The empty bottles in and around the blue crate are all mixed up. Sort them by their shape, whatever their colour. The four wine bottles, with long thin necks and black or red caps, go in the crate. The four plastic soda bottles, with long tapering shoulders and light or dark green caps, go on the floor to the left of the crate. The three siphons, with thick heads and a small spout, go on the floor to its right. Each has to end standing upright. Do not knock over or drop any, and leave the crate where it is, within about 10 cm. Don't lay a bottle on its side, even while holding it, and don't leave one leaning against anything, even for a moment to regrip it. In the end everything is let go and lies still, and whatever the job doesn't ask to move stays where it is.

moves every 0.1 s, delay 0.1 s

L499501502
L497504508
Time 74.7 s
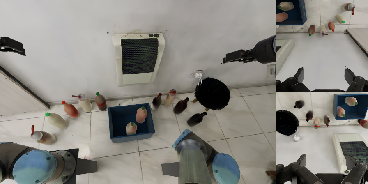C560 R604597345495587549401500489087 L393599341496588547401502489087

L494510517498500501500
L490517526497500502500
L486524534496499503500
L480529541496499503500
L473539546494499504500
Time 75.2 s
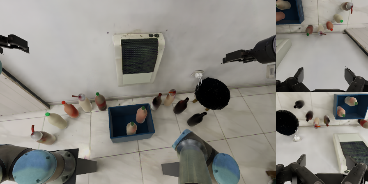C560 R604597345495587549401500489087 L389606351494590544401499488087

L465549549494500504500
L458558550493500503500
L449569548493500503500
L441581542492499502500
L434591535492499502500
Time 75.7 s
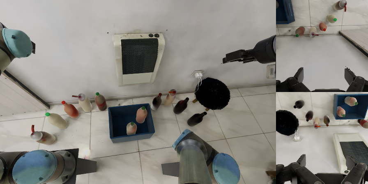C560 R604597345495587549401500489087 L371631373489593534401492488087

L429602525491499501500
L425610514491500501500
L423615501491500500500
L423622486491500499500
L427625472492500499500
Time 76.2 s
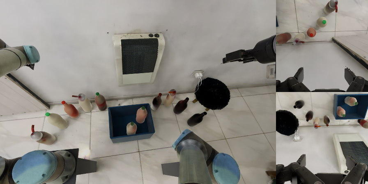C560 R604597345495587549401500489087 L335684380487597519401489489087

L433627459492500498500
L441626447493500497500
L450624436493499496500
L460619429494500496500
L471611424494500496500
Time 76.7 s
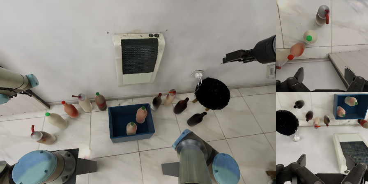C560 R604597345495587549401500489087 L311735359491599509401492489087

L481602423495500496500
L491593424496499496500
L498582429497500496500
L504571435497500496500
L507558444498500497500
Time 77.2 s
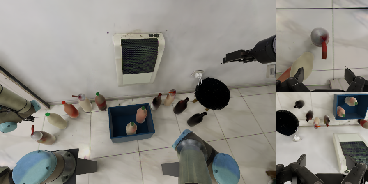C560 R604597345495587549401500489087 L304778325497600502401497489087

L509546454
L508533465499500498500
L507520478
L503509490
L501503498
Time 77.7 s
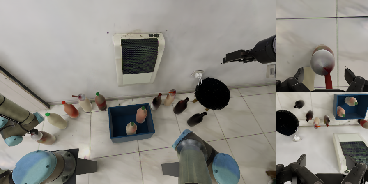C560 R604597345495587549401500489087 L307794308500600500401500489087

hold
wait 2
L500506499
L500512498
L500516497
L499516497
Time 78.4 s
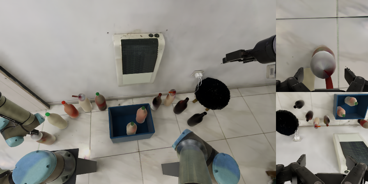C560 R604597345495587549401500489087 L308797308500600500401500489087

L499516498
L500516499
L500516500
L500516500
L500517500
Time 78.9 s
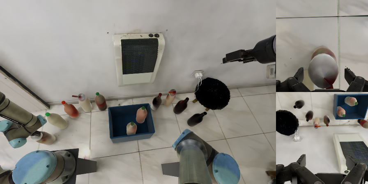C560 R604597345495587549401500489087 L307805307500600500401500489087

L501515500
L500509500500500500460
L500503500500500500460
L500500500500500500460
L500500500500500500460
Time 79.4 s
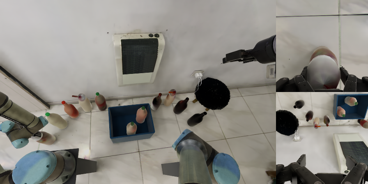C560 R604597345495587549401500489087 L307809307500600500401500489069

L500500500500500500460
L500500500500500500460
L500500500500500500460
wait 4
L501489500
L501477500
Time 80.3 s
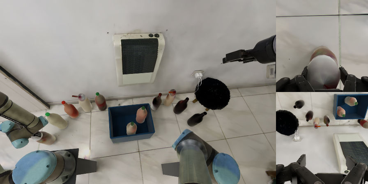C560 R604597345495587549401500489087 L307809307500600500401500489068

L505459501
L508451504
L518444506
L524443508
L533444510
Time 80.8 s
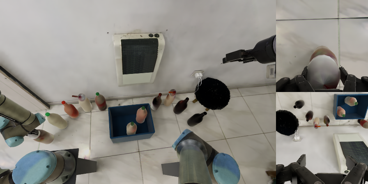C560 R604597345495587549401500489087 L312790308500600500401500489067

L535446511
L539449512
L540450512
L543452514
L544454513
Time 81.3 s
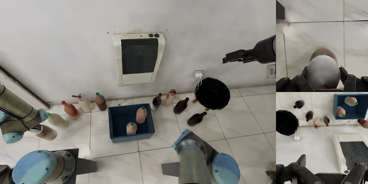C560 R604597345495587549401500489087 L329767312500600500401500489067

L545455514
L546456513
L548457514
L548458513
L549459513
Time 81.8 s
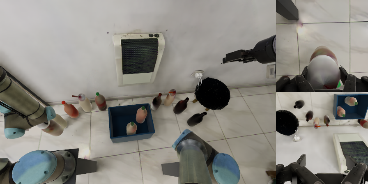C560 R604597345495587549401500489087 L350748318500600500401500489067

L549459513
L550461513
L549461514
L550462514
L551461514
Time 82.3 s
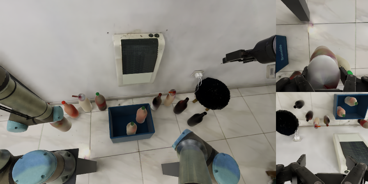C560 R604597345495587549401500489087 L372730324500600500401500489067

L551462514
L551462513
L551463514
L552464513
L544469513
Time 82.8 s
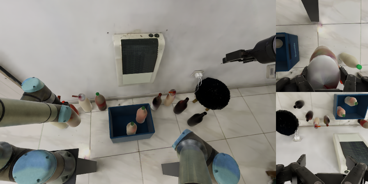C560 R604597345495587549401500489087 L395713330500600500401500489067

L537474511
L519485506
L508493503
hold
hold
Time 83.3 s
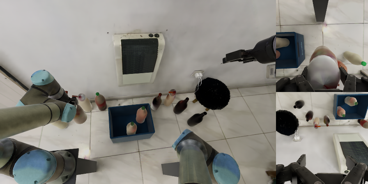C560 R604597345495587549401500489087 L407705333500600500401500489067

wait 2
L503499504
L510497513
L522495527
L536494542
L550493553
L564492561
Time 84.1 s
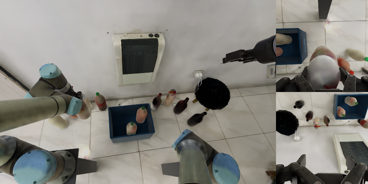C560 R604597345495587549401500489087 L418703347500600500401500489067

L578492565
L592494565
L604497561
L615499555
L623502547
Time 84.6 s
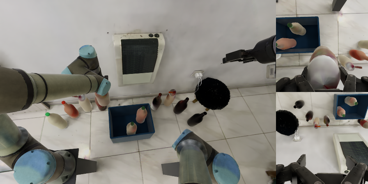C560 R604597345495587549401500489087 L455700372500600501401500489067

L629504536
L631507523
L630509511
L624511500
L615513491
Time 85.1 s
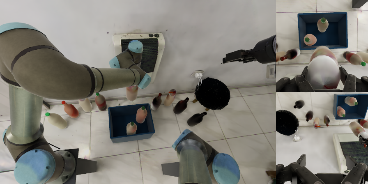C560 R604597345495587549401500489087 L513702385500600500401500489067

L603513484
L589513481
L572511480
L553510483
L532506488
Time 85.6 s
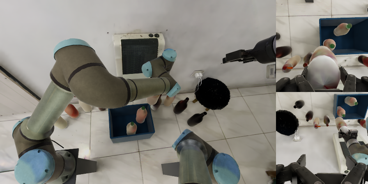C560 R604597345495587549401500489087 L555707378500600500401500489067

L514503494
L503501498
hold
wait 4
L505508497
L518527491
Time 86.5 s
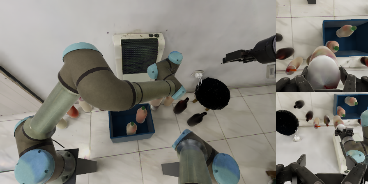C560 R604597345495587549401500489087 L560708376500600500401500489067

L537555482
L552583471
L558607458
L556624446
L549632438
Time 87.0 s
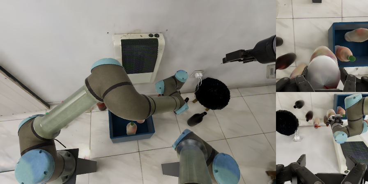C560 R604597345495587549401500489087 L579740364500600500401500489067

L538632433
L525624433
L513609439
L505586451
L501554468
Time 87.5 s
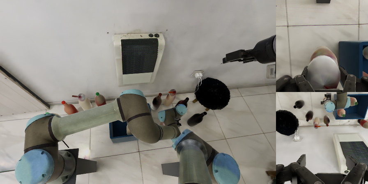C560 R604597345495587549401500489087 L592795336500600500401500489067

L499524485
L500505497
hold
hold
hold
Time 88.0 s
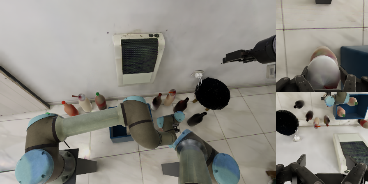C560 R604597345495587549401500489087 L592805330500600500401500489067

hold
L496505499
L493509497
L494510497
L497508498
L500505499500500500520
L501502500500500500520
L501500500500500500520
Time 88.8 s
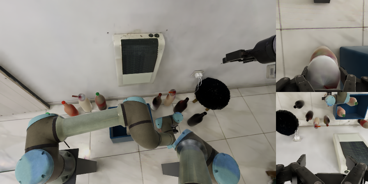C560 R604597345495587549401500489087 L590808329500600500401500489074

L500500500500500500514
hold
hold
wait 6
L500482499
L500464499
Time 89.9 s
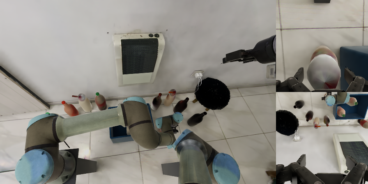C560 R604597345495587549401500489087 L590808329500600500401500489087

L502447500
L504446501
L502465501
L502483501
L502497500
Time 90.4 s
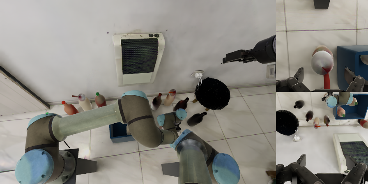C560 R604597345495587549401500489087 L590791329500600500401500489087

L501498500
L501498500
L501498500
L501498500
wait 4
L490498512
L461493541
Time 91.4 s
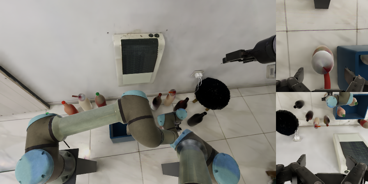C560 R604597345495587549401500489087 L590790329500600500401500489087

L421485575
L387478594
L421484562
L417484553
L420485543
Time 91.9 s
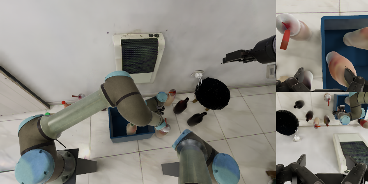C560 R604597345495587549401500489087 L556784358500600500401500489087

L413484543
L461492519
L490498504
hold
hold
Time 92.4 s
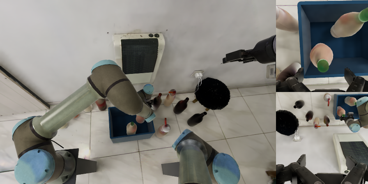C560 R604597345495587549401500489087 L534780369500600500401500489087

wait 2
L501506500500500500486
L500512500500500500486
L500518500500500500487
L499519499
L499519500
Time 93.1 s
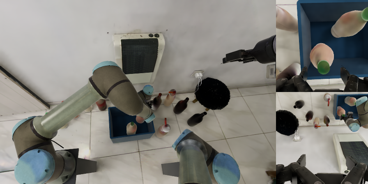C560 R604597345495587549401500489087 L534783369500600500401500489073

L498519499
L499514499
L499514499500500500485
L499515500500500500485
L499519500500500500486
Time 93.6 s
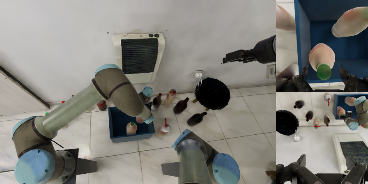C560 R604597345495587549401500489087 L534789369500600501401500489065

L499515500
L499509500500500500460
L499504499500500500460
L499502499500500500460
L498502499499500501460
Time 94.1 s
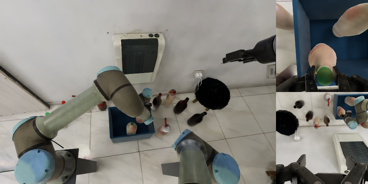C560 R604597345495587549401500489087 L535793369500600501401501489037

L498502499499500501466
L498502499499500501466
L498502499500500500466
L498502499
L498502499
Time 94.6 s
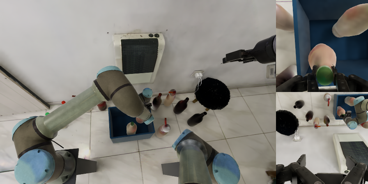C560 R604597345495587549401500489087 L534793369500600500401500489034

L499502500
L499502500
L499490499
L499477499
L499458499
L502446501
L501436501
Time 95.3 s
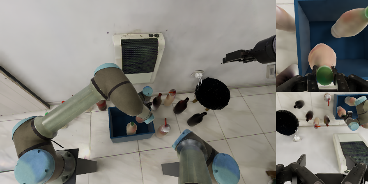C560 R604597345495587549401500489087 L534784369500600500401500489034

L501432501
L501431501
L501431501
L498431500
L496430499
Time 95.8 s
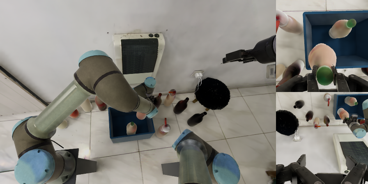C560 R604597345495587549401500489087 L534755369500600500401500489034

L489431497
L485433495
L478447493
L477459492
L484480495
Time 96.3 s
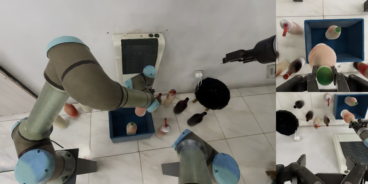C560 R604597345495587549401500489087 L528727367500600500401500489034

L494490498
hold
hold
L487499505
L450500515
L400500524
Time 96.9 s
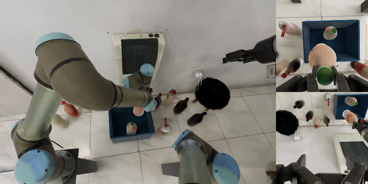C560 R604597345495587549401500489087 L519724367500600500401500489034

L356499523
L398499512
L389498500
L380498487
L390499486
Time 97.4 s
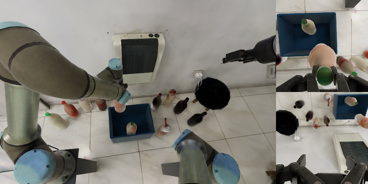C560 R604597345495587549401500489087 L472724372500600500401500489034

L409498478
L424498474
L420498470
L466498486
L492499497
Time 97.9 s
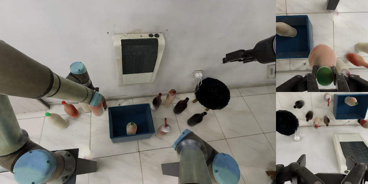C560 R604597345495587549401500489087 L431723362500600500401500489034

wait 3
L501504502
L500515506
L499533511
L496551515
L494566515
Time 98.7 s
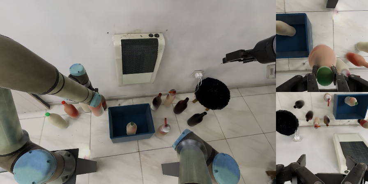C560 R604597345495587549401500489087 L430733365500600500401500489034

L491578512
L488586506
L484590499
L482589491
L481583485
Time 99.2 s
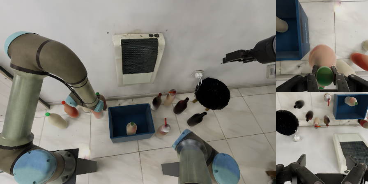C560 R604597345495587549401500489087 L425766368500600500401500489034

L482571481
L485555482
L490535486
L496516493
L498505498
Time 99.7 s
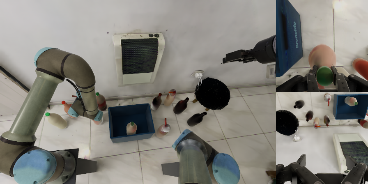C560 R604597345495587549401500489087 L419792362500600500401500489034

hold
hold
L500501498
L500501498
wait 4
L500504500
L500508500
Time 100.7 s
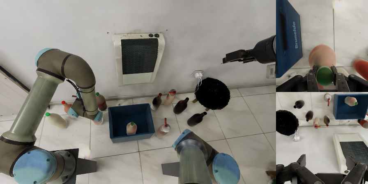C560 R604597345495587549401500489087 L419793361500600500401500489034

L500509501
L500507501
L500504501500500500524
L500502501500500500524
L500500502500500500524
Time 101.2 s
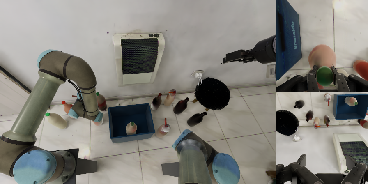C560 R604597345495587549401500489087 L419796361500600500401500489037

L500500501501500500517
L500500501501500500505
hold
hold
hold
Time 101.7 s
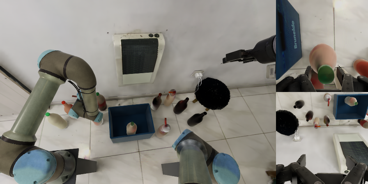C560 R604597345495587549401500489087 L419796362500600501401500489058

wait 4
L500487500500500500529
L500475500500500500529
L501464501500500500528
L501465502500500500515
L501477501
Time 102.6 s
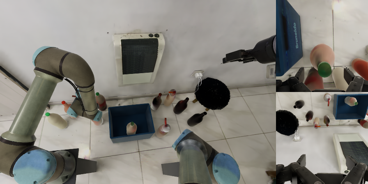C560 R604597345495587549401500489087 L419786361500600500401500489087

L500490501
hold
hold
L493501506
L472505518
L442510532
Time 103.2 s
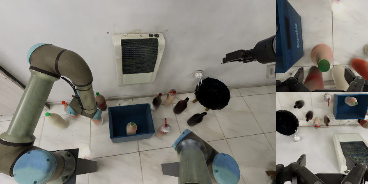C560 R604597345495587549401500489087 L417784363500600500401500489087

L411513541
L388513540
L374511532
L375508519
L392504508
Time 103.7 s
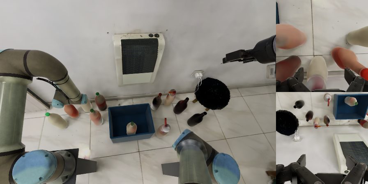C560 R604597345495587549401500489087 L368789379500600500401500489087

L427502501
L466501499
L492501499
hold
hold
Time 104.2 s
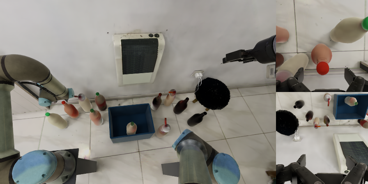C560 R604597345495587549401500489087 L350789380500600500401500489087

hold
L500506500500500500486
L500512500500500500486
L501517501500500500487
L501517502
L501511501
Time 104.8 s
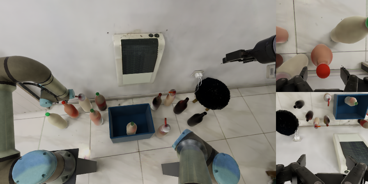C560 R604597345495587549401500489087 L350793380500600500401500489073

L500510501500500500485
L500511501500500500485
L500517501500500500486
L500517500
L500516500
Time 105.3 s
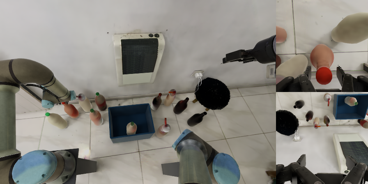C560 R604597345495587549401500489087 L350799380500600500401500489058

L500509500500500500460
L500504501500500500460
L500500501500500500460
L500499501500500500460
L500500500500500500466
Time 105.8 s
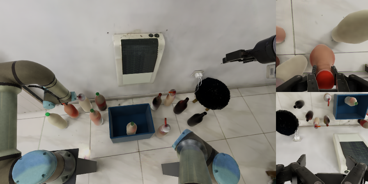C560 R604597345495587549401500489087 L350803380500600500401500489034

L500500500500500500466
L500500500500500500466
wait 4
L500487500
L500475500
L500456501
L500447503
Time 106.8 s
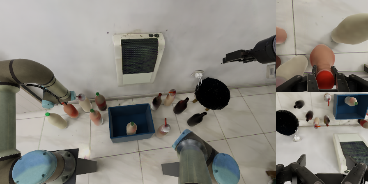C560 R604597345495587549401500489087 L350796380500600499401500489034

L500436502
L500432502
L499430502
L499430502
L499430502
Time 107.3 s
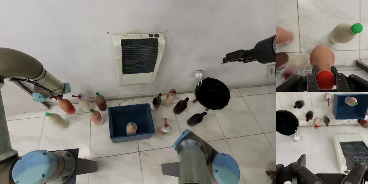C560 R604597345495587549401500489087 L350770380500600499401500489034

L500430501
L500430501
L500430501
L500430501
L501431501
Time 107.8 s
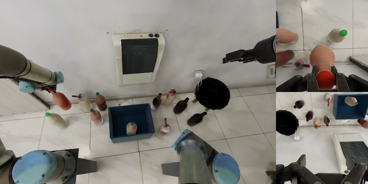C560 R604597345495587549401500489087 L350736380500600499401500489034

L512434496
L522436493
L535443487
L540447486
L547453483
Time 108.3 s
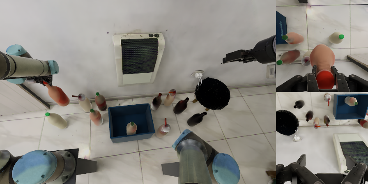C560 R604597345495587549401500489087 L358711377500600499401500489034

L549455483
L543464485
L537471487
L520484493
L509492497
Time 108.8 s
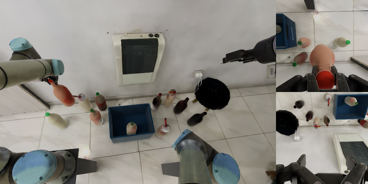C560 R604597345495587549401500489087 L378694369500600500401500489034

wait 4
L505501503
L521506511
L546514521
L572523528
L594530529
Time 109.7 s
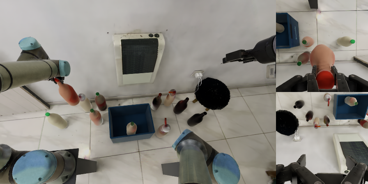C560 R604597345495587549401500489087 L388697374500600500401500489034

L611535525
L625539516
L634542504
L637544490
L632544477
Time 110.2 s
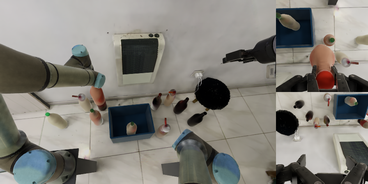C560 R604597345495587549401500489087 L441713381500600500401500489034

L621541466
L606537460
L587532459
L565525465
L540516476
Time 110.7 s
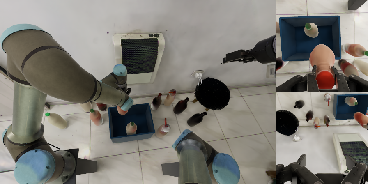C560 R604597345495587549401500489087 L493731364500600500401500489034

L517507490
L504503497
hold
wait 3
L501507501
L504524504
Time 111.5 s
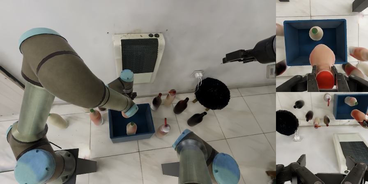C560 R604597345495587549401500489087 L497733361500600500401500489034

L508549508
L509574510
L506591508
L500601503
L494602497
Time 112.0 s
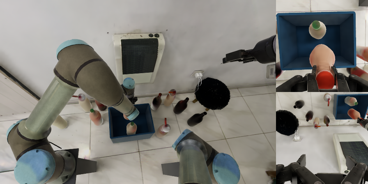C560 R604597345495587549401500489087 L500761364500600500401500489034

L489594493
L487576491
L490549493
L495522496
L499505500
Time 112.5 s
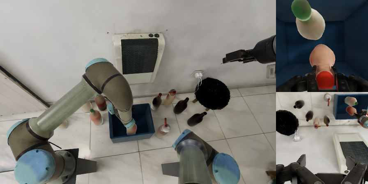C560 R604597345495587549401500489087 L496795361500600500401500489034

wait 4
L500504500
L500508500
L500510500
L500509500
L500505500500500500524
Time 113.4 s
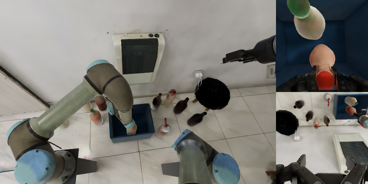C560 R604597345495587549401500489087 L496798361500600500401500489034

L499503500500500500524
L499501499500500500524
L499501499500500500517
hold
L499501499
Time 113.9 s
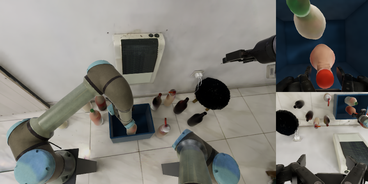C560 R604597345495587549401500489087 L496798362500600500401500489058

hold
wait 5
L500477499500500500529
L500453499500500500529
L501456501500500500527
L502479503501500500515
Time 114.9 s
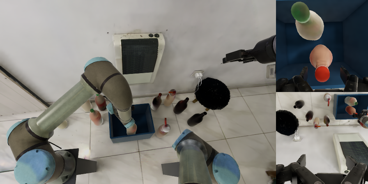C560 R604597345495587549401500489087 L495790361500600500401500489079

L502499502
L501499501
hold
hold
L501499501
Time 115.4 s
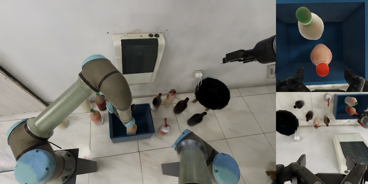C560 R604597345495587549401500489087 L496787361499600500401499489087

hold
L512497483
L533492443
L546486405
L539486410
L518491452
L505497487
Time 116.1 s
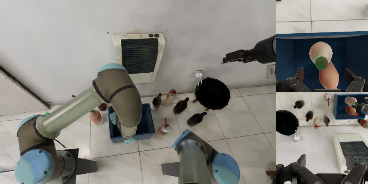C560 R604597345495587549401500489087 L509783334500600500401500489087

hold
hold
hold
L500505500500500500486
L500511500500500500486
L500517500500500500487
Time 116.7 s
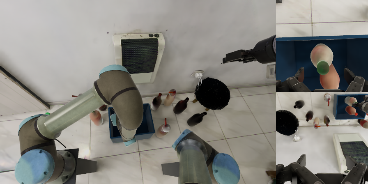C560 R604597345495587549401500489087 L509783332500600501401500489079

L500518499
L500513499
L500513499500500500485
L500514500500500500485
L500518500500500500486
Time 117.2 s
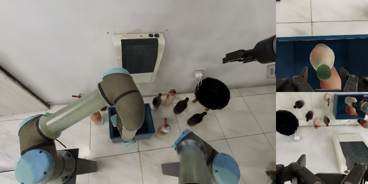C560 R604597345495587549401500489087 L509790332500600501401500489065

L499514500
L499508499500500500460
L499503499500500500460
L500501500500500500460
L499502499499500500460
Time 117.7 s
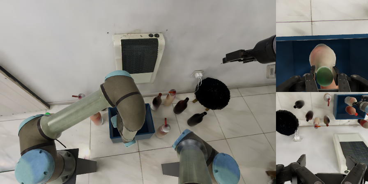C560 R604597345495587549401500489087 L510793332500600501401500489036

L499502499499500500468
L499502499499500500468
L499501499500500501468
hold
hold
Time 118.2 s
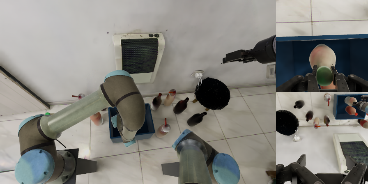C560 R604597345495587549401500489087 L510794332500600500401500489032

hold
hold
L499489500
L499478500
L499459500
L500450500
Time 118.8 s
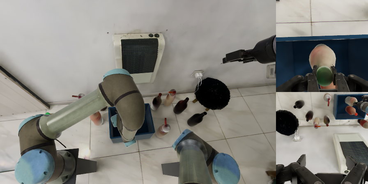C560 R604597345495587549401500489087 L509789332499600500401499489032

L501440500
L501437501
L501435501
L500434501
L500435500
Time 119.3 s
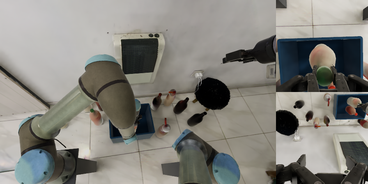C560 R604597345495587549401500489087 L509762332499600500401499489032

L500434501
L497435501
L494435502
L482439505
L473443507
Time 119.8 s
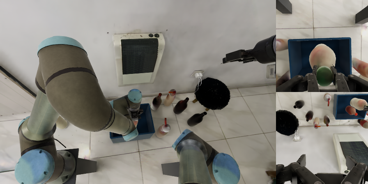C560 R604597345495587549401500489087 L508733332499600500401499489032

L462449510
L458452510
L453457511
L451458511
L456467511
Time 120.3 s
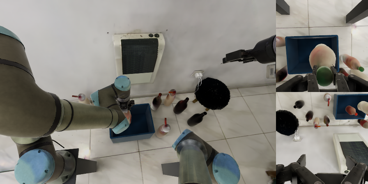C560 R604597345495587549401500489087 L490711337500600500401500489032

L463473509
L480486505
L491493502
L500500500
hold
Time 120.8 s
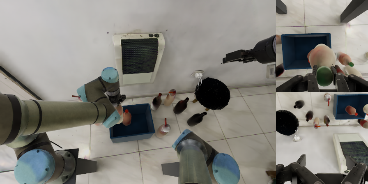C560 R604597345495587549401500489087 L479702340500600500401500489032

hold
L494500503
L479501513
L457501526
L433501537
L413500540
L397500538
L386500530
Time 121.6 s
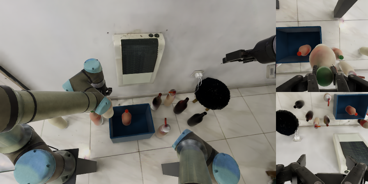C560 R604597345495587549401500489087 L453703353500600500401500489032

L381500520
L383500508
L392500497
L407500490
L428500488
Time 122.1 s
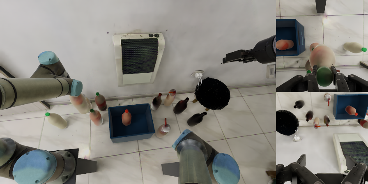C560 R604597345495587549401500489087 L398703358500600500401500489032

L455500491
L481500495
L496500499
hold
hold
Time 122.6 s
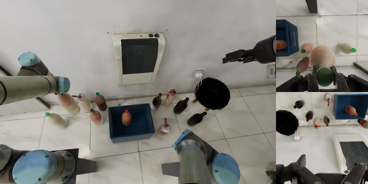C560 R604597345495587549401500489087 L386703356500600500401500489032

hold
L500504502
L499513507
L497527514
L495543520
L494558522
L493571521
L492582516
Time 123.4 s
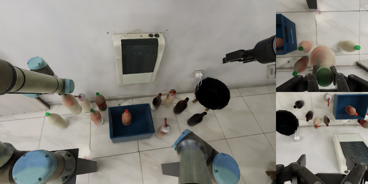C560 R604597345495587549401500489087 L385720363500600500401500489032

L491590510
L490596501
L491597492
L491595483
L493587477
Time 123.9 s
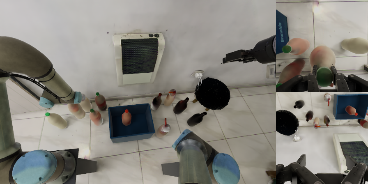C560 R604597345495587549401500489087 L381765364500600500401500489032

L494577473
L496564473
L497548476
L498530485
L499513493
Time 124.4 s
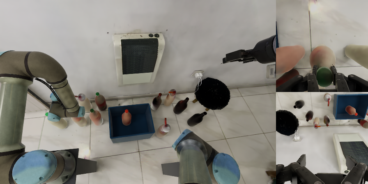C560 R604597345495587549401500489087 L379792353500600500401500489032

L499503499
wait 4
L500504500
L500508500
L500510500
L500509500
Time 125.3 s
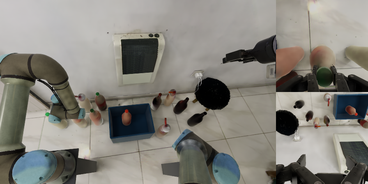C560 R604597345495587549401500489087 L378794353500600500401500489032

L500505500500500500526
L500503500500500500526
L500501500500500500526
L500501500500500500518
L500500499500500500506
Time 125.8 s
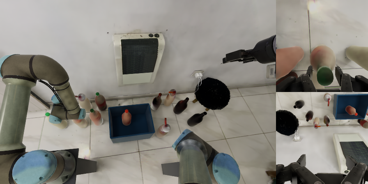C560 R604597345495587549401500489087 L378796353500600500401500489055

hold
hold
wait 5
L500488500500500500529
L500475500500500500529
L500464501500500500528
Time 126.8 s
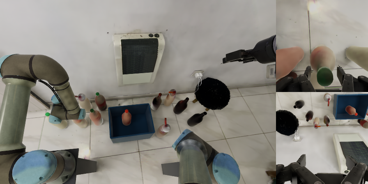C560 R604597345495587549401500489087 L378794352500600500401500489066

L500464502500500500515
L500477502
L500490501
hold
hold
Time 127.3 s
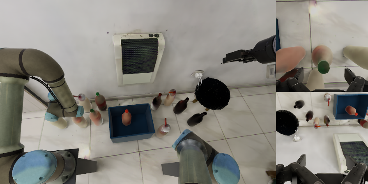C560 R604597345495587549401500489087 L378784352500600500401500489087

L500501506500502500500
L501506521500508500500
L502511543500517500500
L504514563500525500500
L505513575500530500500
L506510580500532500500
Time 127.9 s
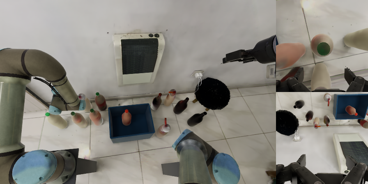C560 R604597345495587549401500489087 L379788372500600500401500516087

L507506578500532500500
L508502571500529500500
L507499557500523500500
L505498537500515500500
L503499516500507500500
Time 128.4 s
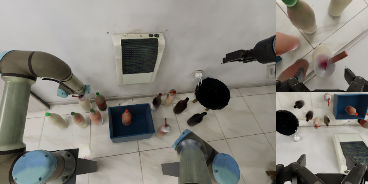C560 R604597345495587549401500489087 L382789400500600500415500552087

L502500503
hold
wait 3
L500506501
L500512501
L499517501
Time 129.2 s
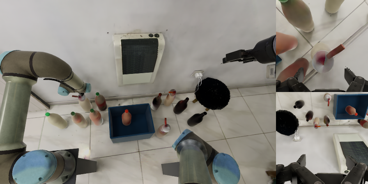C560 R604597345495587549401500489087 L383789402500600500417500556087

L499517501
L499512501
L499512501
L499513501
L499517501
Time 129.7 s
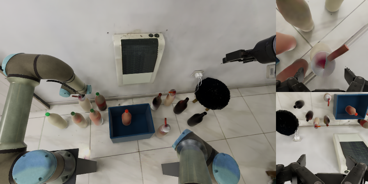C560 R604597345495587549401500489087 L383796402500600500417500556087

L499517501
L499512501
L500512501
L500513501
L500517501
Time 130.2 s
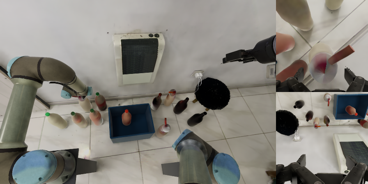C560 R604597345495587549401500489087 L382802402500600500417500556087

L500517501
L500516501
L500514500
L500508501500500500460
L500504501500500500460
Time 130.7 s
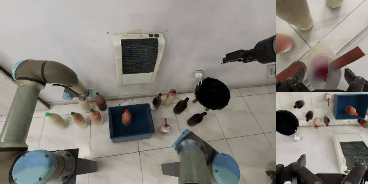C560 R604597345495587549401500489087 L382809402500600500417500556086

L500500501500500500460
L500501500500500500460
L499501499500500500460
L499501499500500500460
hold
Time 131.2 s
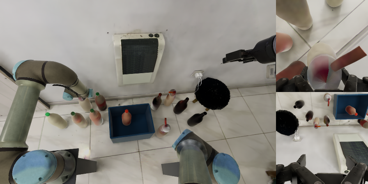C560 R604597345495587549401500489087 L383810403500600501417500556071

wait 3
L499489499
L499476499
L499457500
L499446502
L499437502
L499432502
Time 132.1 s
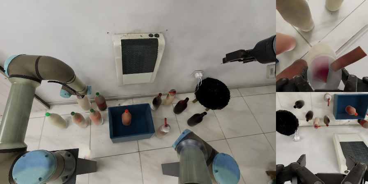C560 R604597345495587549401500489087 L383795402500600500417500556071

L499430502
L499430502
L499430502
L499430502
L505432496
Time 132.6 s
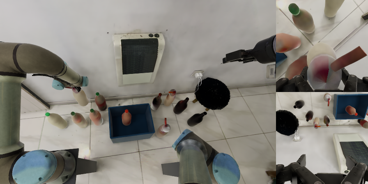C560 R604597345495587549401500489087 L383765402500600500417500556071

L511433492
L521437484
L526441480
L532446474
L535448472
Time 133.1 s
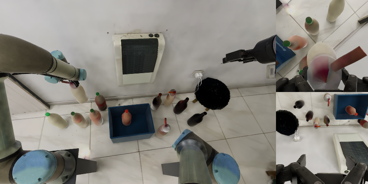C560 R604597345495587549401500489087 L390737396500600500417500556071

L537451470
L538452469
L539455469
L541455468
L541458467
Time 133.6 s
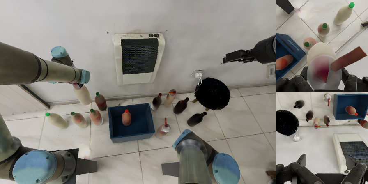C560 R604597345495587549401500489087 L407716382500600500417500556071

L542458466
L542460466
L543460465
L536466470
L530472475
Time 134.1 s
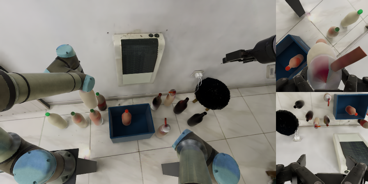C560 R604597345495587549401500489087 L426698366500600500417500556071

L516485487
L507493494
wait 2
L504499504
L517500513
L537501528
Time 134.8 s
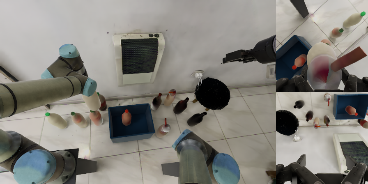C560 R604597345495587549401500489087 L434693363500600500417500556071

L560505540
L580509548
L600514550
L617521548
L632529540
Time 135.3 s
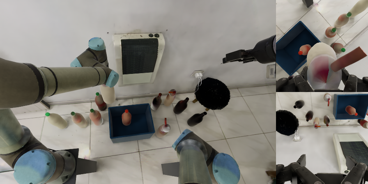C560 R604597345495587549401500489087 L465696381500600501417500556071

L641538529
L647545514
L647551500
L642555485
L631556473
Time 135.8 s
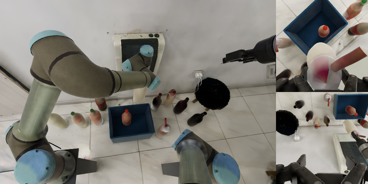C560 R604597345495587549401500489087 L536717388500600501417500556071

L617556464
L599552460
L579545461
L558535467
L535522479
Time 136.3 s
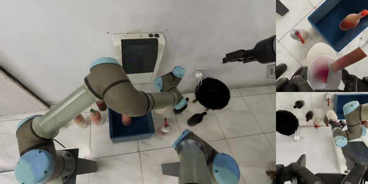C560 R604597345495587549401500489087 L576737373500600501417500556071

L515511491
L503503498
hold
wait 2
L503507501
L510526504
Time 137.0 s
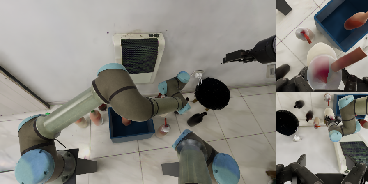C560 R604597345495587549401500489087 L582741369500600500417500556071

L518552508
L522578510
L521594509
L516604506
L508604501
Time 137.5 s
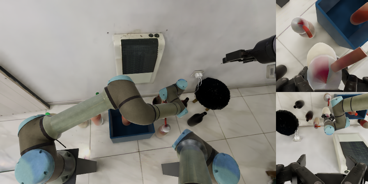C560 R604597345495587549401500489087 L590774373500600501417499556071

L500595498
L495577495
L495549496
L497523497
L500506499
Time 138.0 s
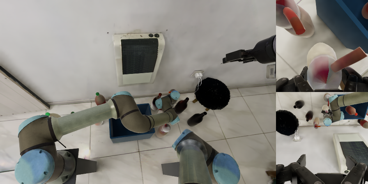C560 R604597345495587549401500489087 L589805372500600500417499556071

hold
hold
hold
hold
L500504500
L500508500
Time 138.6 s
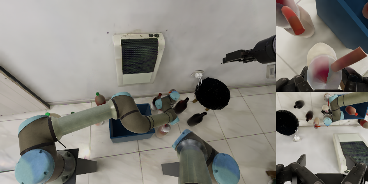C560 R604597345495587549401500489087 L589805372500600501417499556071

L500509500
L499508500
L500505500500500500517
L500502500500500500517
L500500500500500500517
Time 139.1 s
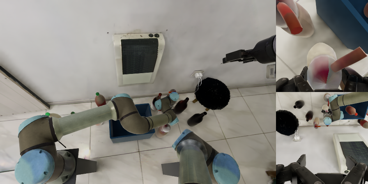C560 R604597345495587549401500489087 L589809372500600501417499556076

L500500500500500500511
L501498500
L501498500
hold
L502498501
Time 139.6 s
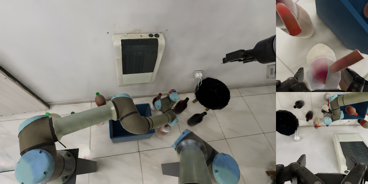C560 R604597345495587549401500489087 L589809371499600500417499556087

L502498501
hold
hold
L499481500
L499462500
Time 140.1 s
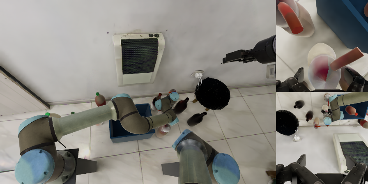C560 R604597345495587549401500489087 L589808372500600501417499556087

L500444500
L502442501
L501443501
L501444501
L501464501
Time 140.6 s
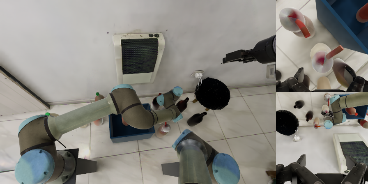C560 R604597345495587549401500489087 L589785371500600500417499556087

L500484501
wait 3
L498497502
L492488508
L484472517500498500500
L474454527500497499500
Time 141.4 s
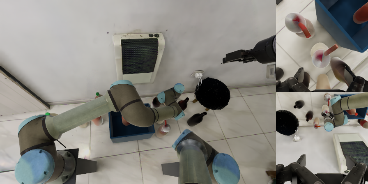C560 R604597345495587549401500489087 L588777373500600500417499556087

L464439533500496499500
L452428537500496500500
L440418538500495500500
L426411537500494500500
L412406532500493499500
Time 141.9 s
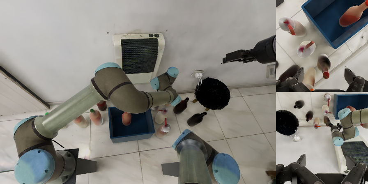C560 R604597345495587549401500489087 L567748388500600500413499550087

L401405524500493500500
L390407513500493500500
L382411502500493500500
L375416490500493499500
L373425477500493500500
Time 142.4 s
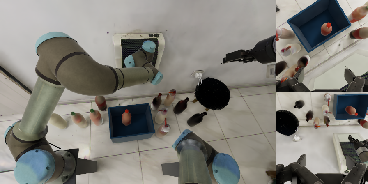C560 R604597345495587549401500489087 L520707396500600500408500540087

L374434465500492500500
L378445454500492500500
L384456446500493499500
L393467439500494499500
L404477437500494500500
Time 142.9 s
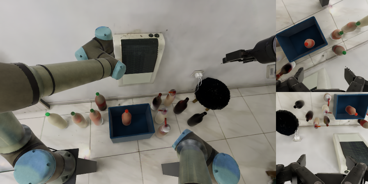C560 R604597345495587549401500489087 L465681378500600500404500529087

L416487436500494500500
L429493441500495500500
L441499446501496500500
L455502455500496500500
L467503466
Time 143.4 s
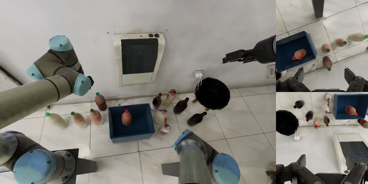C560 R604597345495587549401500489087 L428676350500600500402500521087

L481502480
L492501490
L498501497
hold
hold
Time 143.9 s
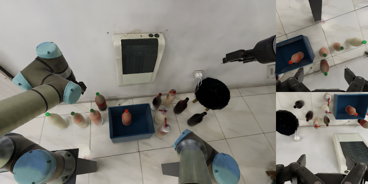C560 R604597345495587549401500489087 L424677345500600500402500519087

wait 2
R502501502
R509504507
R520509516498500499500
R531516525497501499500
R541523533496501499500
R550531539495501499500
R559540543494500499500
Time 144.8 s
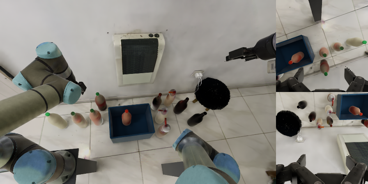C560 R616603354496589546400500490087 L424677345500600500402500519087

R565550546494501498500
R570561547494501499500
R572573547493501498500
R574586544492500499500
R573597539492500498500
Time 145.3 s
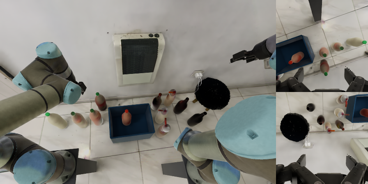C560 R649633377499594535400502491087 L424677345500600500402500519087

R571608533491501499500
R566617526491501499500
R560625518491500499500
R552630509491500499500
R543633500491500499500
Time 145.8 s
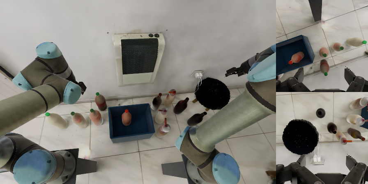C560 R676680387500597524400502491087 L424677345500600500402500519087

R534634491491500500500
R525633483492499500500
R516628476492499500500
R508619471493499500500
R501610468493500500500
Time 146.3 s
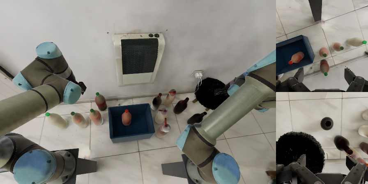C560 R689744380500600510401501490087 L424677345500600500402500519087

R495599467494500500500
R491587467494500500500
R490572469495499501500
R490558473496499501500
R491542479
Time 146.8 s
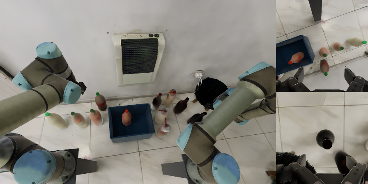C560 R686779367500600502401500489087 L424677345500600500402500519087

R494526487
R497511494
R499504498
hold
hold
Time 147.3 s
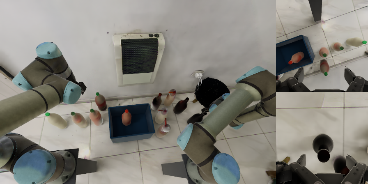C560 R684788363499600501401500489087 L424677345500600500402500519087

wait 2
R501506500499500500486
R501512501499500500486
R501517501499500500486
R500517501
R501511501
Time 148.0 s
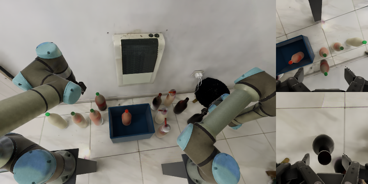C560 R684793363499600500401499489073 L424677345500600500402500519087

R501511501500500500485
R500513501500500500485
R500517500500500500486
R500517500
R500515500
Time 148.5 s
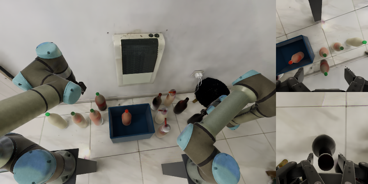C560 R685799363499600500401499489058 L424677345500600500402500519087

R500509500500500500460
R500504500500500500460
R500500500500500500460
R500500500500500500460
R500500500500500500466
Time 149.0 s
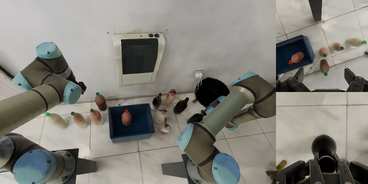C560 R685802364499600500401499489034 L424677345500600500402500519087

R500500500500500500466
R500500500500500500466
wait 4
R500489500
R499478500
R499460501
R500451503
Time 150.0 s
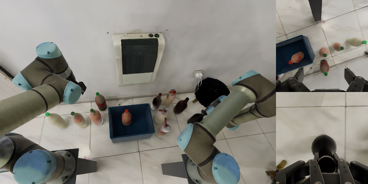C560 R684796363499600499401499489034 L424677345500600500402500519087

R496442503
R494439503
R489438502
R487439503
R481440503
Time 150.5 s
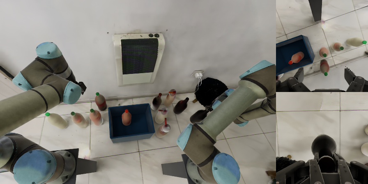C560 R681772363499600499401499489034 L424677345500600500402500519087

R479440504
R474442504
R472444505
R467447504
R465448504
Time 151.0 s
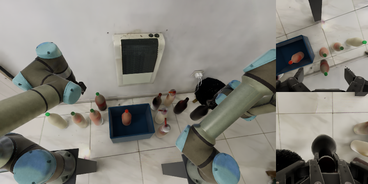C560 R668745365499600499401499489034 L424677345500600500402500519087

R462451504
R460452505
R457455505
R456456505
R454459504
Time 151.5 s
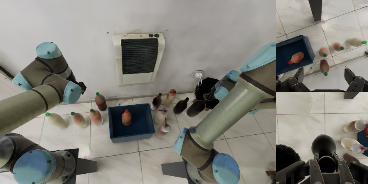C560 R652726366499600499401499489034 L424677345500600500402500519087

R453459505
R458467504
R465473504
R481486502
R492492502
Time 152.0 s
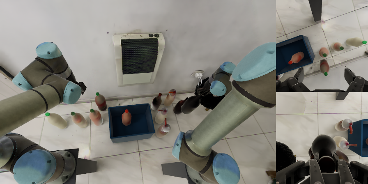C560 R633712368499600499401499489034 L424677345500600500402500519087

hold
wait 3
R493499502
R472499506
R441499510
R410499510
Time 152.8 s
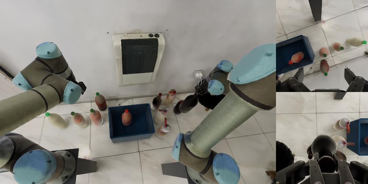C560 R627711369499600499401499489034 L424677345500600500402500519087

R388500504
R374500495
R370500482
R374499471
R385500462
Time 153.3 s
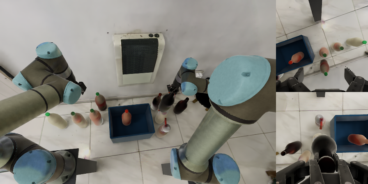C560 R569710366500600499401499489034 L424677345500600500402500519087

R403500459
R426500462
R454499474
R479500488
R495500497
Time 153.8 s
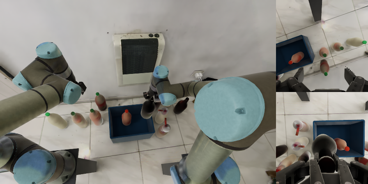C560 R540710353500600499401500489034 L424677345500600500402500519087

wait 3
R500503502
R498513508
R495527517
R491543525
R490557529
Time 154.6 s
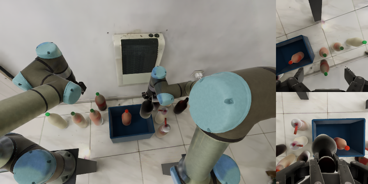C560 R538716357500600500401499489034 L424677345500600500402500519087

R489571530
R490581528
R490590523
R492596515
R494598507
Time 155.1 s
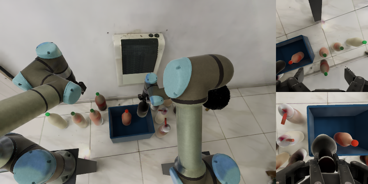C560 R533754370499600500401499489034 L424677345500600500402500519087

R496594499
R498585494
R500574490
R501557489
R500536491
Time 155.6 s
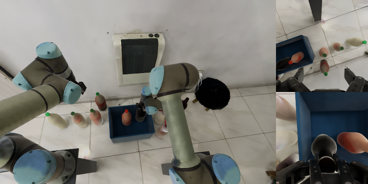C560 R533790368500600500401499489034 L424677345500600500402500519087

R500516495
R499505498
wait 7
R500504501
R500508502
R500510501
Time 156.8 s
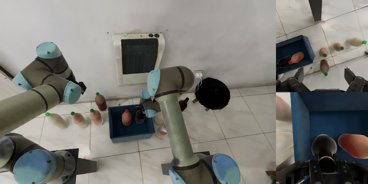C560 R533795367499600499401499489034 L424677345500600500402500519087

R500508500
R500504500500500500524
R500502500500500500524
R500500500500500500524
R500500500500500500517
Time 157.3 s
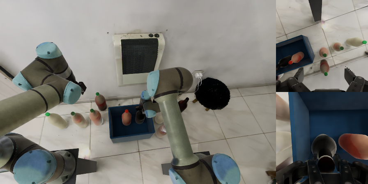C560 R532797367499600500401499489054 L424677345500600500402500519087

hold
hold
hold
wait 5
R500477500500500500529
R500453500500500500529
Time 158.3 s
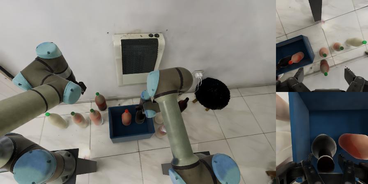C560 R533797367500600499401499489058 L424677345500600500402500519087

R500457500501500500528
R500481501501500500515
R500500501
hold
hold
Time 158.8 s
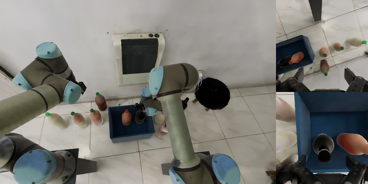C560 R532786367499600500401499489087 L424677345500600500402500519087

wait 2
R507500506
R527501522
R557503544
R589504561
R618504568
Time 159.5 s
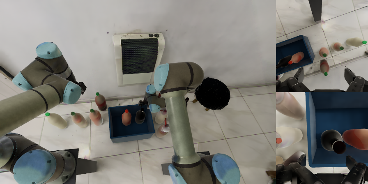C560 R545786377500600500401500489087 L424677345500600500402500519087

R642504565
R597503539
R604502530
R618502522
R608501520
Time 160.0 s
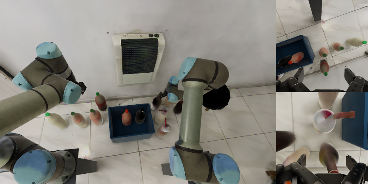C560 R603788401500600500401500489087 L424677345500600500402500519087

R599501508
R595500501
R614500498
R571500494
R532500496
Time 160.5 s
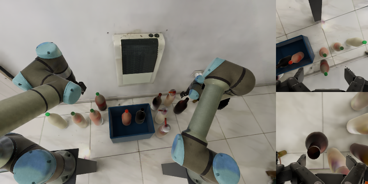C560 R647788401500600500401500489087 L424677345500600500402500519087

R507500499
hold
hold
hold
R499506500500500500486
R498512500500500500486
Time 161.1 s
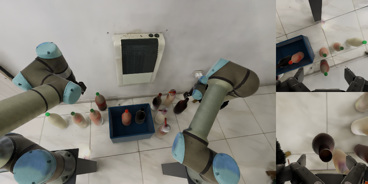C560 R648788401499600500401499489087 L424677345500600500402500519087

R498517501500500500486
R498517501
R498512501
R499511501500500500485
R499512501500500500485
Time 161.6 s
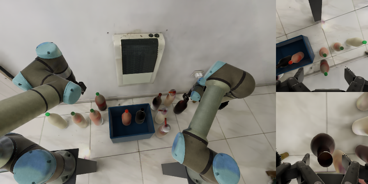C560 R648794401499600500401499489072 L424677345500600500402500519087

R500516501500500500486
R500517500
R500516500
R500510500500500499460
R500503500500500499460
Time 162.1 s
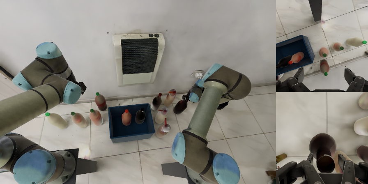C560 R648801401499600500401499489057 L424677345500600500402500519087

R500499500500500500460
R500500500500500500460
R500500500500500500463
R500499500500500500463
R500499500500500500463
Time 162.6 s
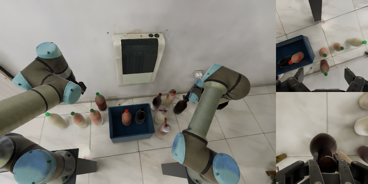C560 R647802401500600500401500489037 L424677345500600500402500519087

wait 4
R501488501
R501477501
R500459500
R499451500
R496442497
R494439495
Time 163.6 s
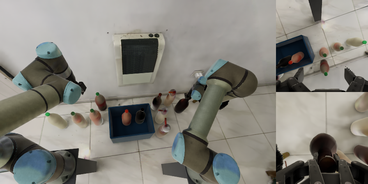C560 R647788400500600499401500489037 L424677345500600500402500519087

R490438491
R488438489
R484440486
R482441484
R479444481
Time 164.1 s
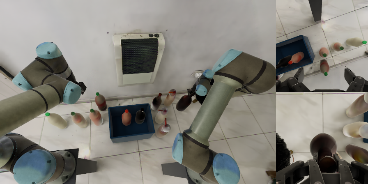C560 R642760395500600499401500489037 L424677345500600500402500519087

R477445479
R474447476
R473449475
R471451472
R471452472
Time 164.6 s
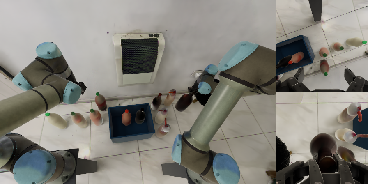C560 R631737384500600499401500489037 L424677345500600500402500519087

R469454470
R468456470
R466458467
R466459467
R465460466
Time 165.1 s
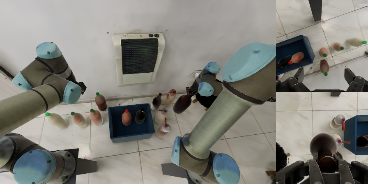C560 R614715368500600499401500489037 L424677345500600500402500519087

R464462466
R468468470
R474474475
R486486487
R494494495
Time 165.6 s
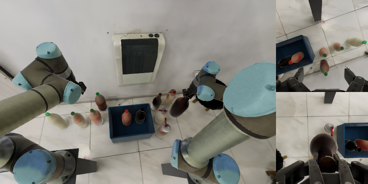C560 R601701356500600500401500489037 L424677345500600500402500519087

hold
hold
R494502501
R476507502
R451514501
R426521497
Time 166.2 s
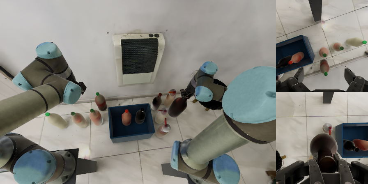C560 R594703357500600500401500489037 L424677345500600500402500519087

R408525489
R396529478
R393530466
R397531456
R408528450
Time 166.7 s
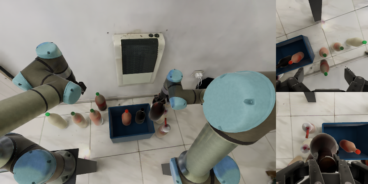C560 R554714348500600500401500489037 L424677345500600500402500519087

R423525449
R443519456
R465513470
R485506486
R497502496
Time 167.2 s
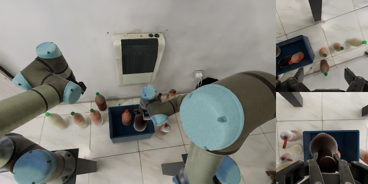C560 R525723330500600500401500489037 L424677345500600500402500519087

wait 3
R500504502
R496515507
R492531515
R487548520
R486563522
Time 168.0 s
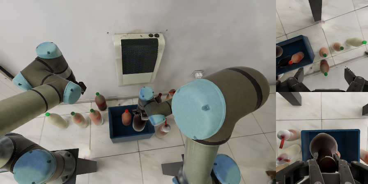C560 R523733334500600500401500489037 L424677345500600500402500519087

R486576519
R488586515
R491591508
R495592500
R499587493
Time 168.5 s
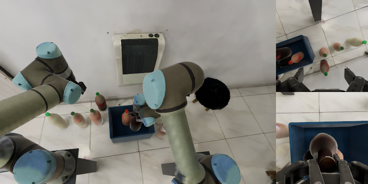C560 R518770340500600500401500489037 L424677345500600500402500519087

R502576489
R503559489
R502537491
R501517495
R500504498
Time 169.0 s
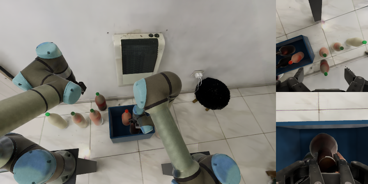C560 R518794336500600500401500489037 L424677345500600500402500519087

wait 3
R500504500
R500508500
R499510501
R499509501
R500505501500500500522
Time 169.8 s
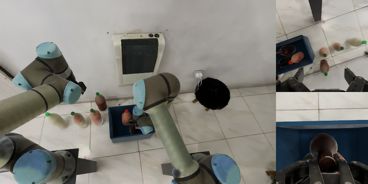C560 R518797336500600500401500489037 L424677345500600500402500519087

R500502500500500500522
R500500500500500500522
R500500500500500500515
hold
hold
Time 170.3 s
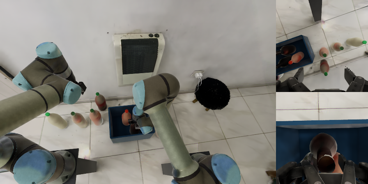C560 R518798337500600500401500489058 L424677345500600500402500519087

hold
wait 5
R500482500500500500529
R500464500500500500529
R500449501500500500528
R499450501500500500514
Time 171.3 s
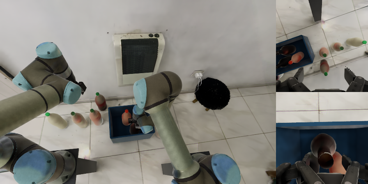C560 R518790336500600499401500489079 L424677345500600500402500519087

R499468501
R499486501
hold
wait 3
R504502512
R516508544500501500500
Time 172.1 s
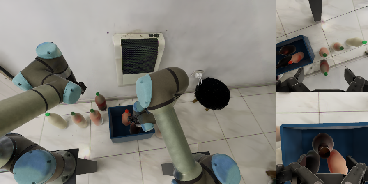C560 R518780337500600499401500489087 L424677345500600500402500519087

R537514586500503500500
R564518622500504500500
R591518637500505500500
R567511590
R578508582500503500500
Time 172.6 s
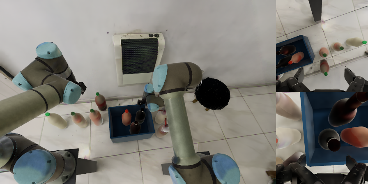C560 R542786380500600500400500494087 L424677345500600500402500519087

R589506577500502500500
R581505570
R566503545500502500500
R544501527
R539500525
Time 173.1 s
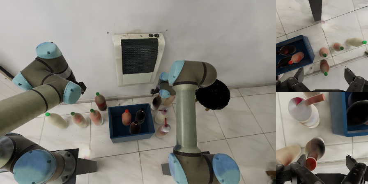C560 R577788410500600500400500498087 L424677345500600500402500519087

R510500505
hold
hold
hold
R500506500500500500486
R499512500500500500486
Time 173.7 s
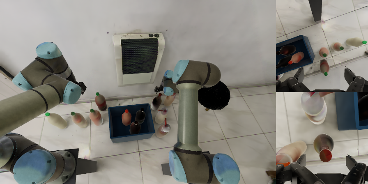C560 R579788411500600500400500497087 L424677345500600500402500519087

R499517501500500500486
R498517501
R499512501
R499512500500500500485
R500513500500500500485
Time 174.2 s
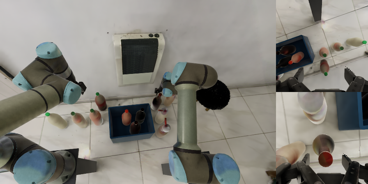C560 R579794411500600500400500497072 L424677345500600500402500519087

R500517500500500500486
R500517501
R500516501
R500510501500500500460
R500504500500500500460
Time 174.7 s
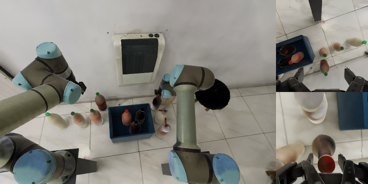C560 R579801411500600500400500497057 L424677345500600500402500519087

R500500500500500500460
R500500500500500500460
R500500500500500500466
R500500500500500500466
R500500500500500500466
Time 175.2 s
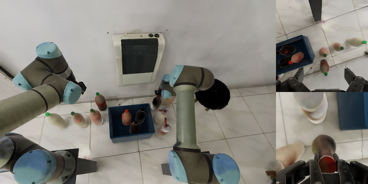C560 R579802411500600499400500497034 L424677345500600500402500519087

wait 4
R500488500
R500476500
R500457501
R500447503
R500437502
R499434503
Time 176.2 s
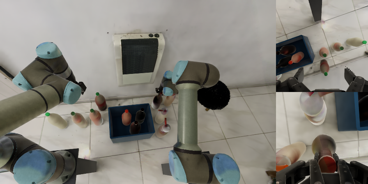C560 R579788410500600499400500497034 L424677345500600500402500519087

R498432500
R496432498
R494432494
R492433493
R490435488
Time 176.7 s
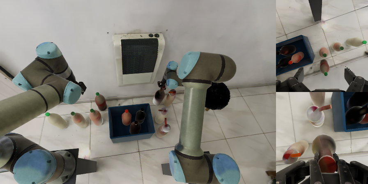C560 R578758409500600499400500497034 L424677345500600500402500519087

R488435486
R484437481
R482439478
R478443473
R476445471
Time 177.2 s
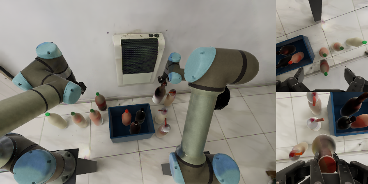C560 R571731400500600499400500497034 L424677345500600500402500519087

R473449466
R472452464
R474462467
R478469472
R488483485
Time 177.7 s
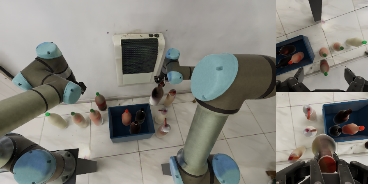C560 R560711385500600499400500497034 L424677345500600500402500519087

R495492494
R499499501
hold
R493499499
R475499492501501500490
R448499482501502500490
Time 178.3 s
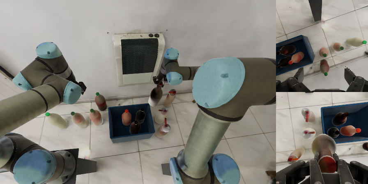C560 R556708382500600499400500498034 L424677345500600500402500519087

R424499469500503500490
R408499456500504500490
R400499444500504500490
R399500433501504500490
R405500426500504500490
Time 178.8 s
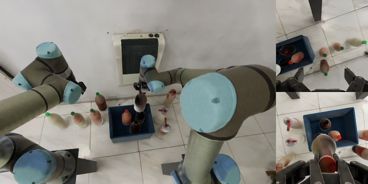C560 R515708361500600500400500503034 L424677345500600500402500519087

R417500424500504500490
R432500428500504500490
R450499442
R469499462
R487499483
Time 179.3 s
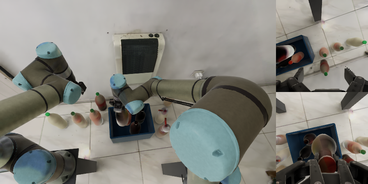C560 R486708333500600500400500508034 L424677345500600500402500519087

R497499496
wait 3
R498504502
R494519506
R489541511
R485565514
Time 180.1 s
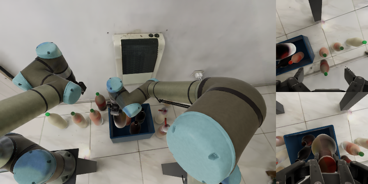C560 R484711333500600500400500508034 L424677345500600500402500519087

R484584515
R486599512
R491608506
R496613499
R502611492
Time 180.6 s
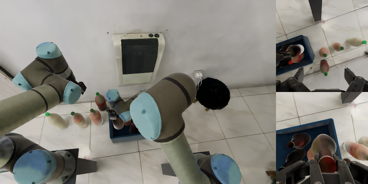C560 R478756338500600500400500508034 L424677345500600500402500519087

R507604487
R511588484
R511569484
R509544488
R504520494
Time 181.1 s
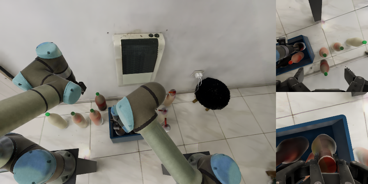C560 R482791333500600500400500508034 L424677345500600500402500519087

R501506498
hold
hold
R501502498
R501502498
hold
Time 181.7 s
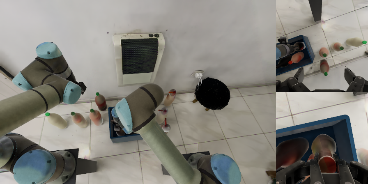C560 R482794332500600500400500508034 L424677345500600500402500519087

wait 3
R499504500
R499508501
R499509501
R500508501
R500504501500501500525
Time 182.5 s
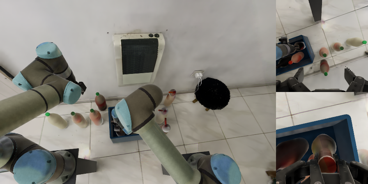C560 R482797332500600500400500508034 L424677345500600500402500519087

R500502501500501500525
R500500501500500500525
R500500501500500500518
hold
hold
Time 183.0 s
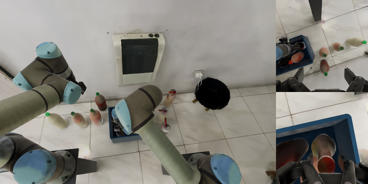C560 R482798332500600500400500508058 L424677345500600500402500519087

hold
hold
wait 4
R500477500500500500529
R500455500500500500529
R499437500500500500528
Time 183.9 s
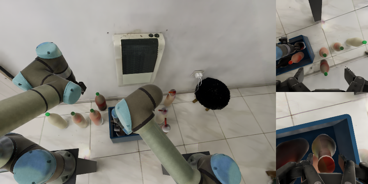C560 R483791332500600500400500509073 L424677345500600500402500519087

R498437501500500501514
R499437501
R499437500
R499437501
R499437500
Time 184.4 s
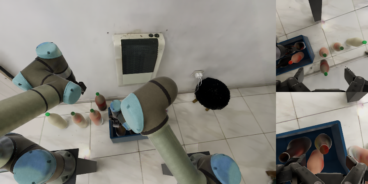C560 R482766332500600500400500509087 L424677345500600500402500519087

R499459500
R499481500
hold
hold
hold
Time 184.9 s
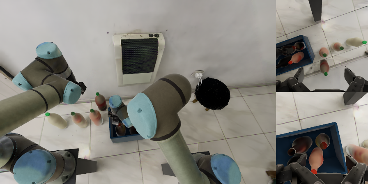C560 R482753332500600500400500509087 L424677345500600500402500519087

hold
hold
hold
hold
hold
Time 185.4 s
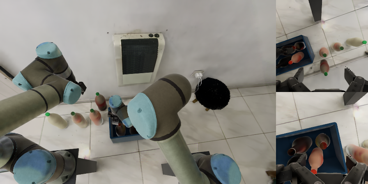C560 R482753332500600500400500509087 L424677345500600500402500519087

hold
hold
hold
hold
hold
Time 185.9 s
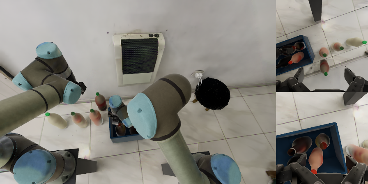C560 R482753332500600500400500509087 L424677345500600500402500519087

done
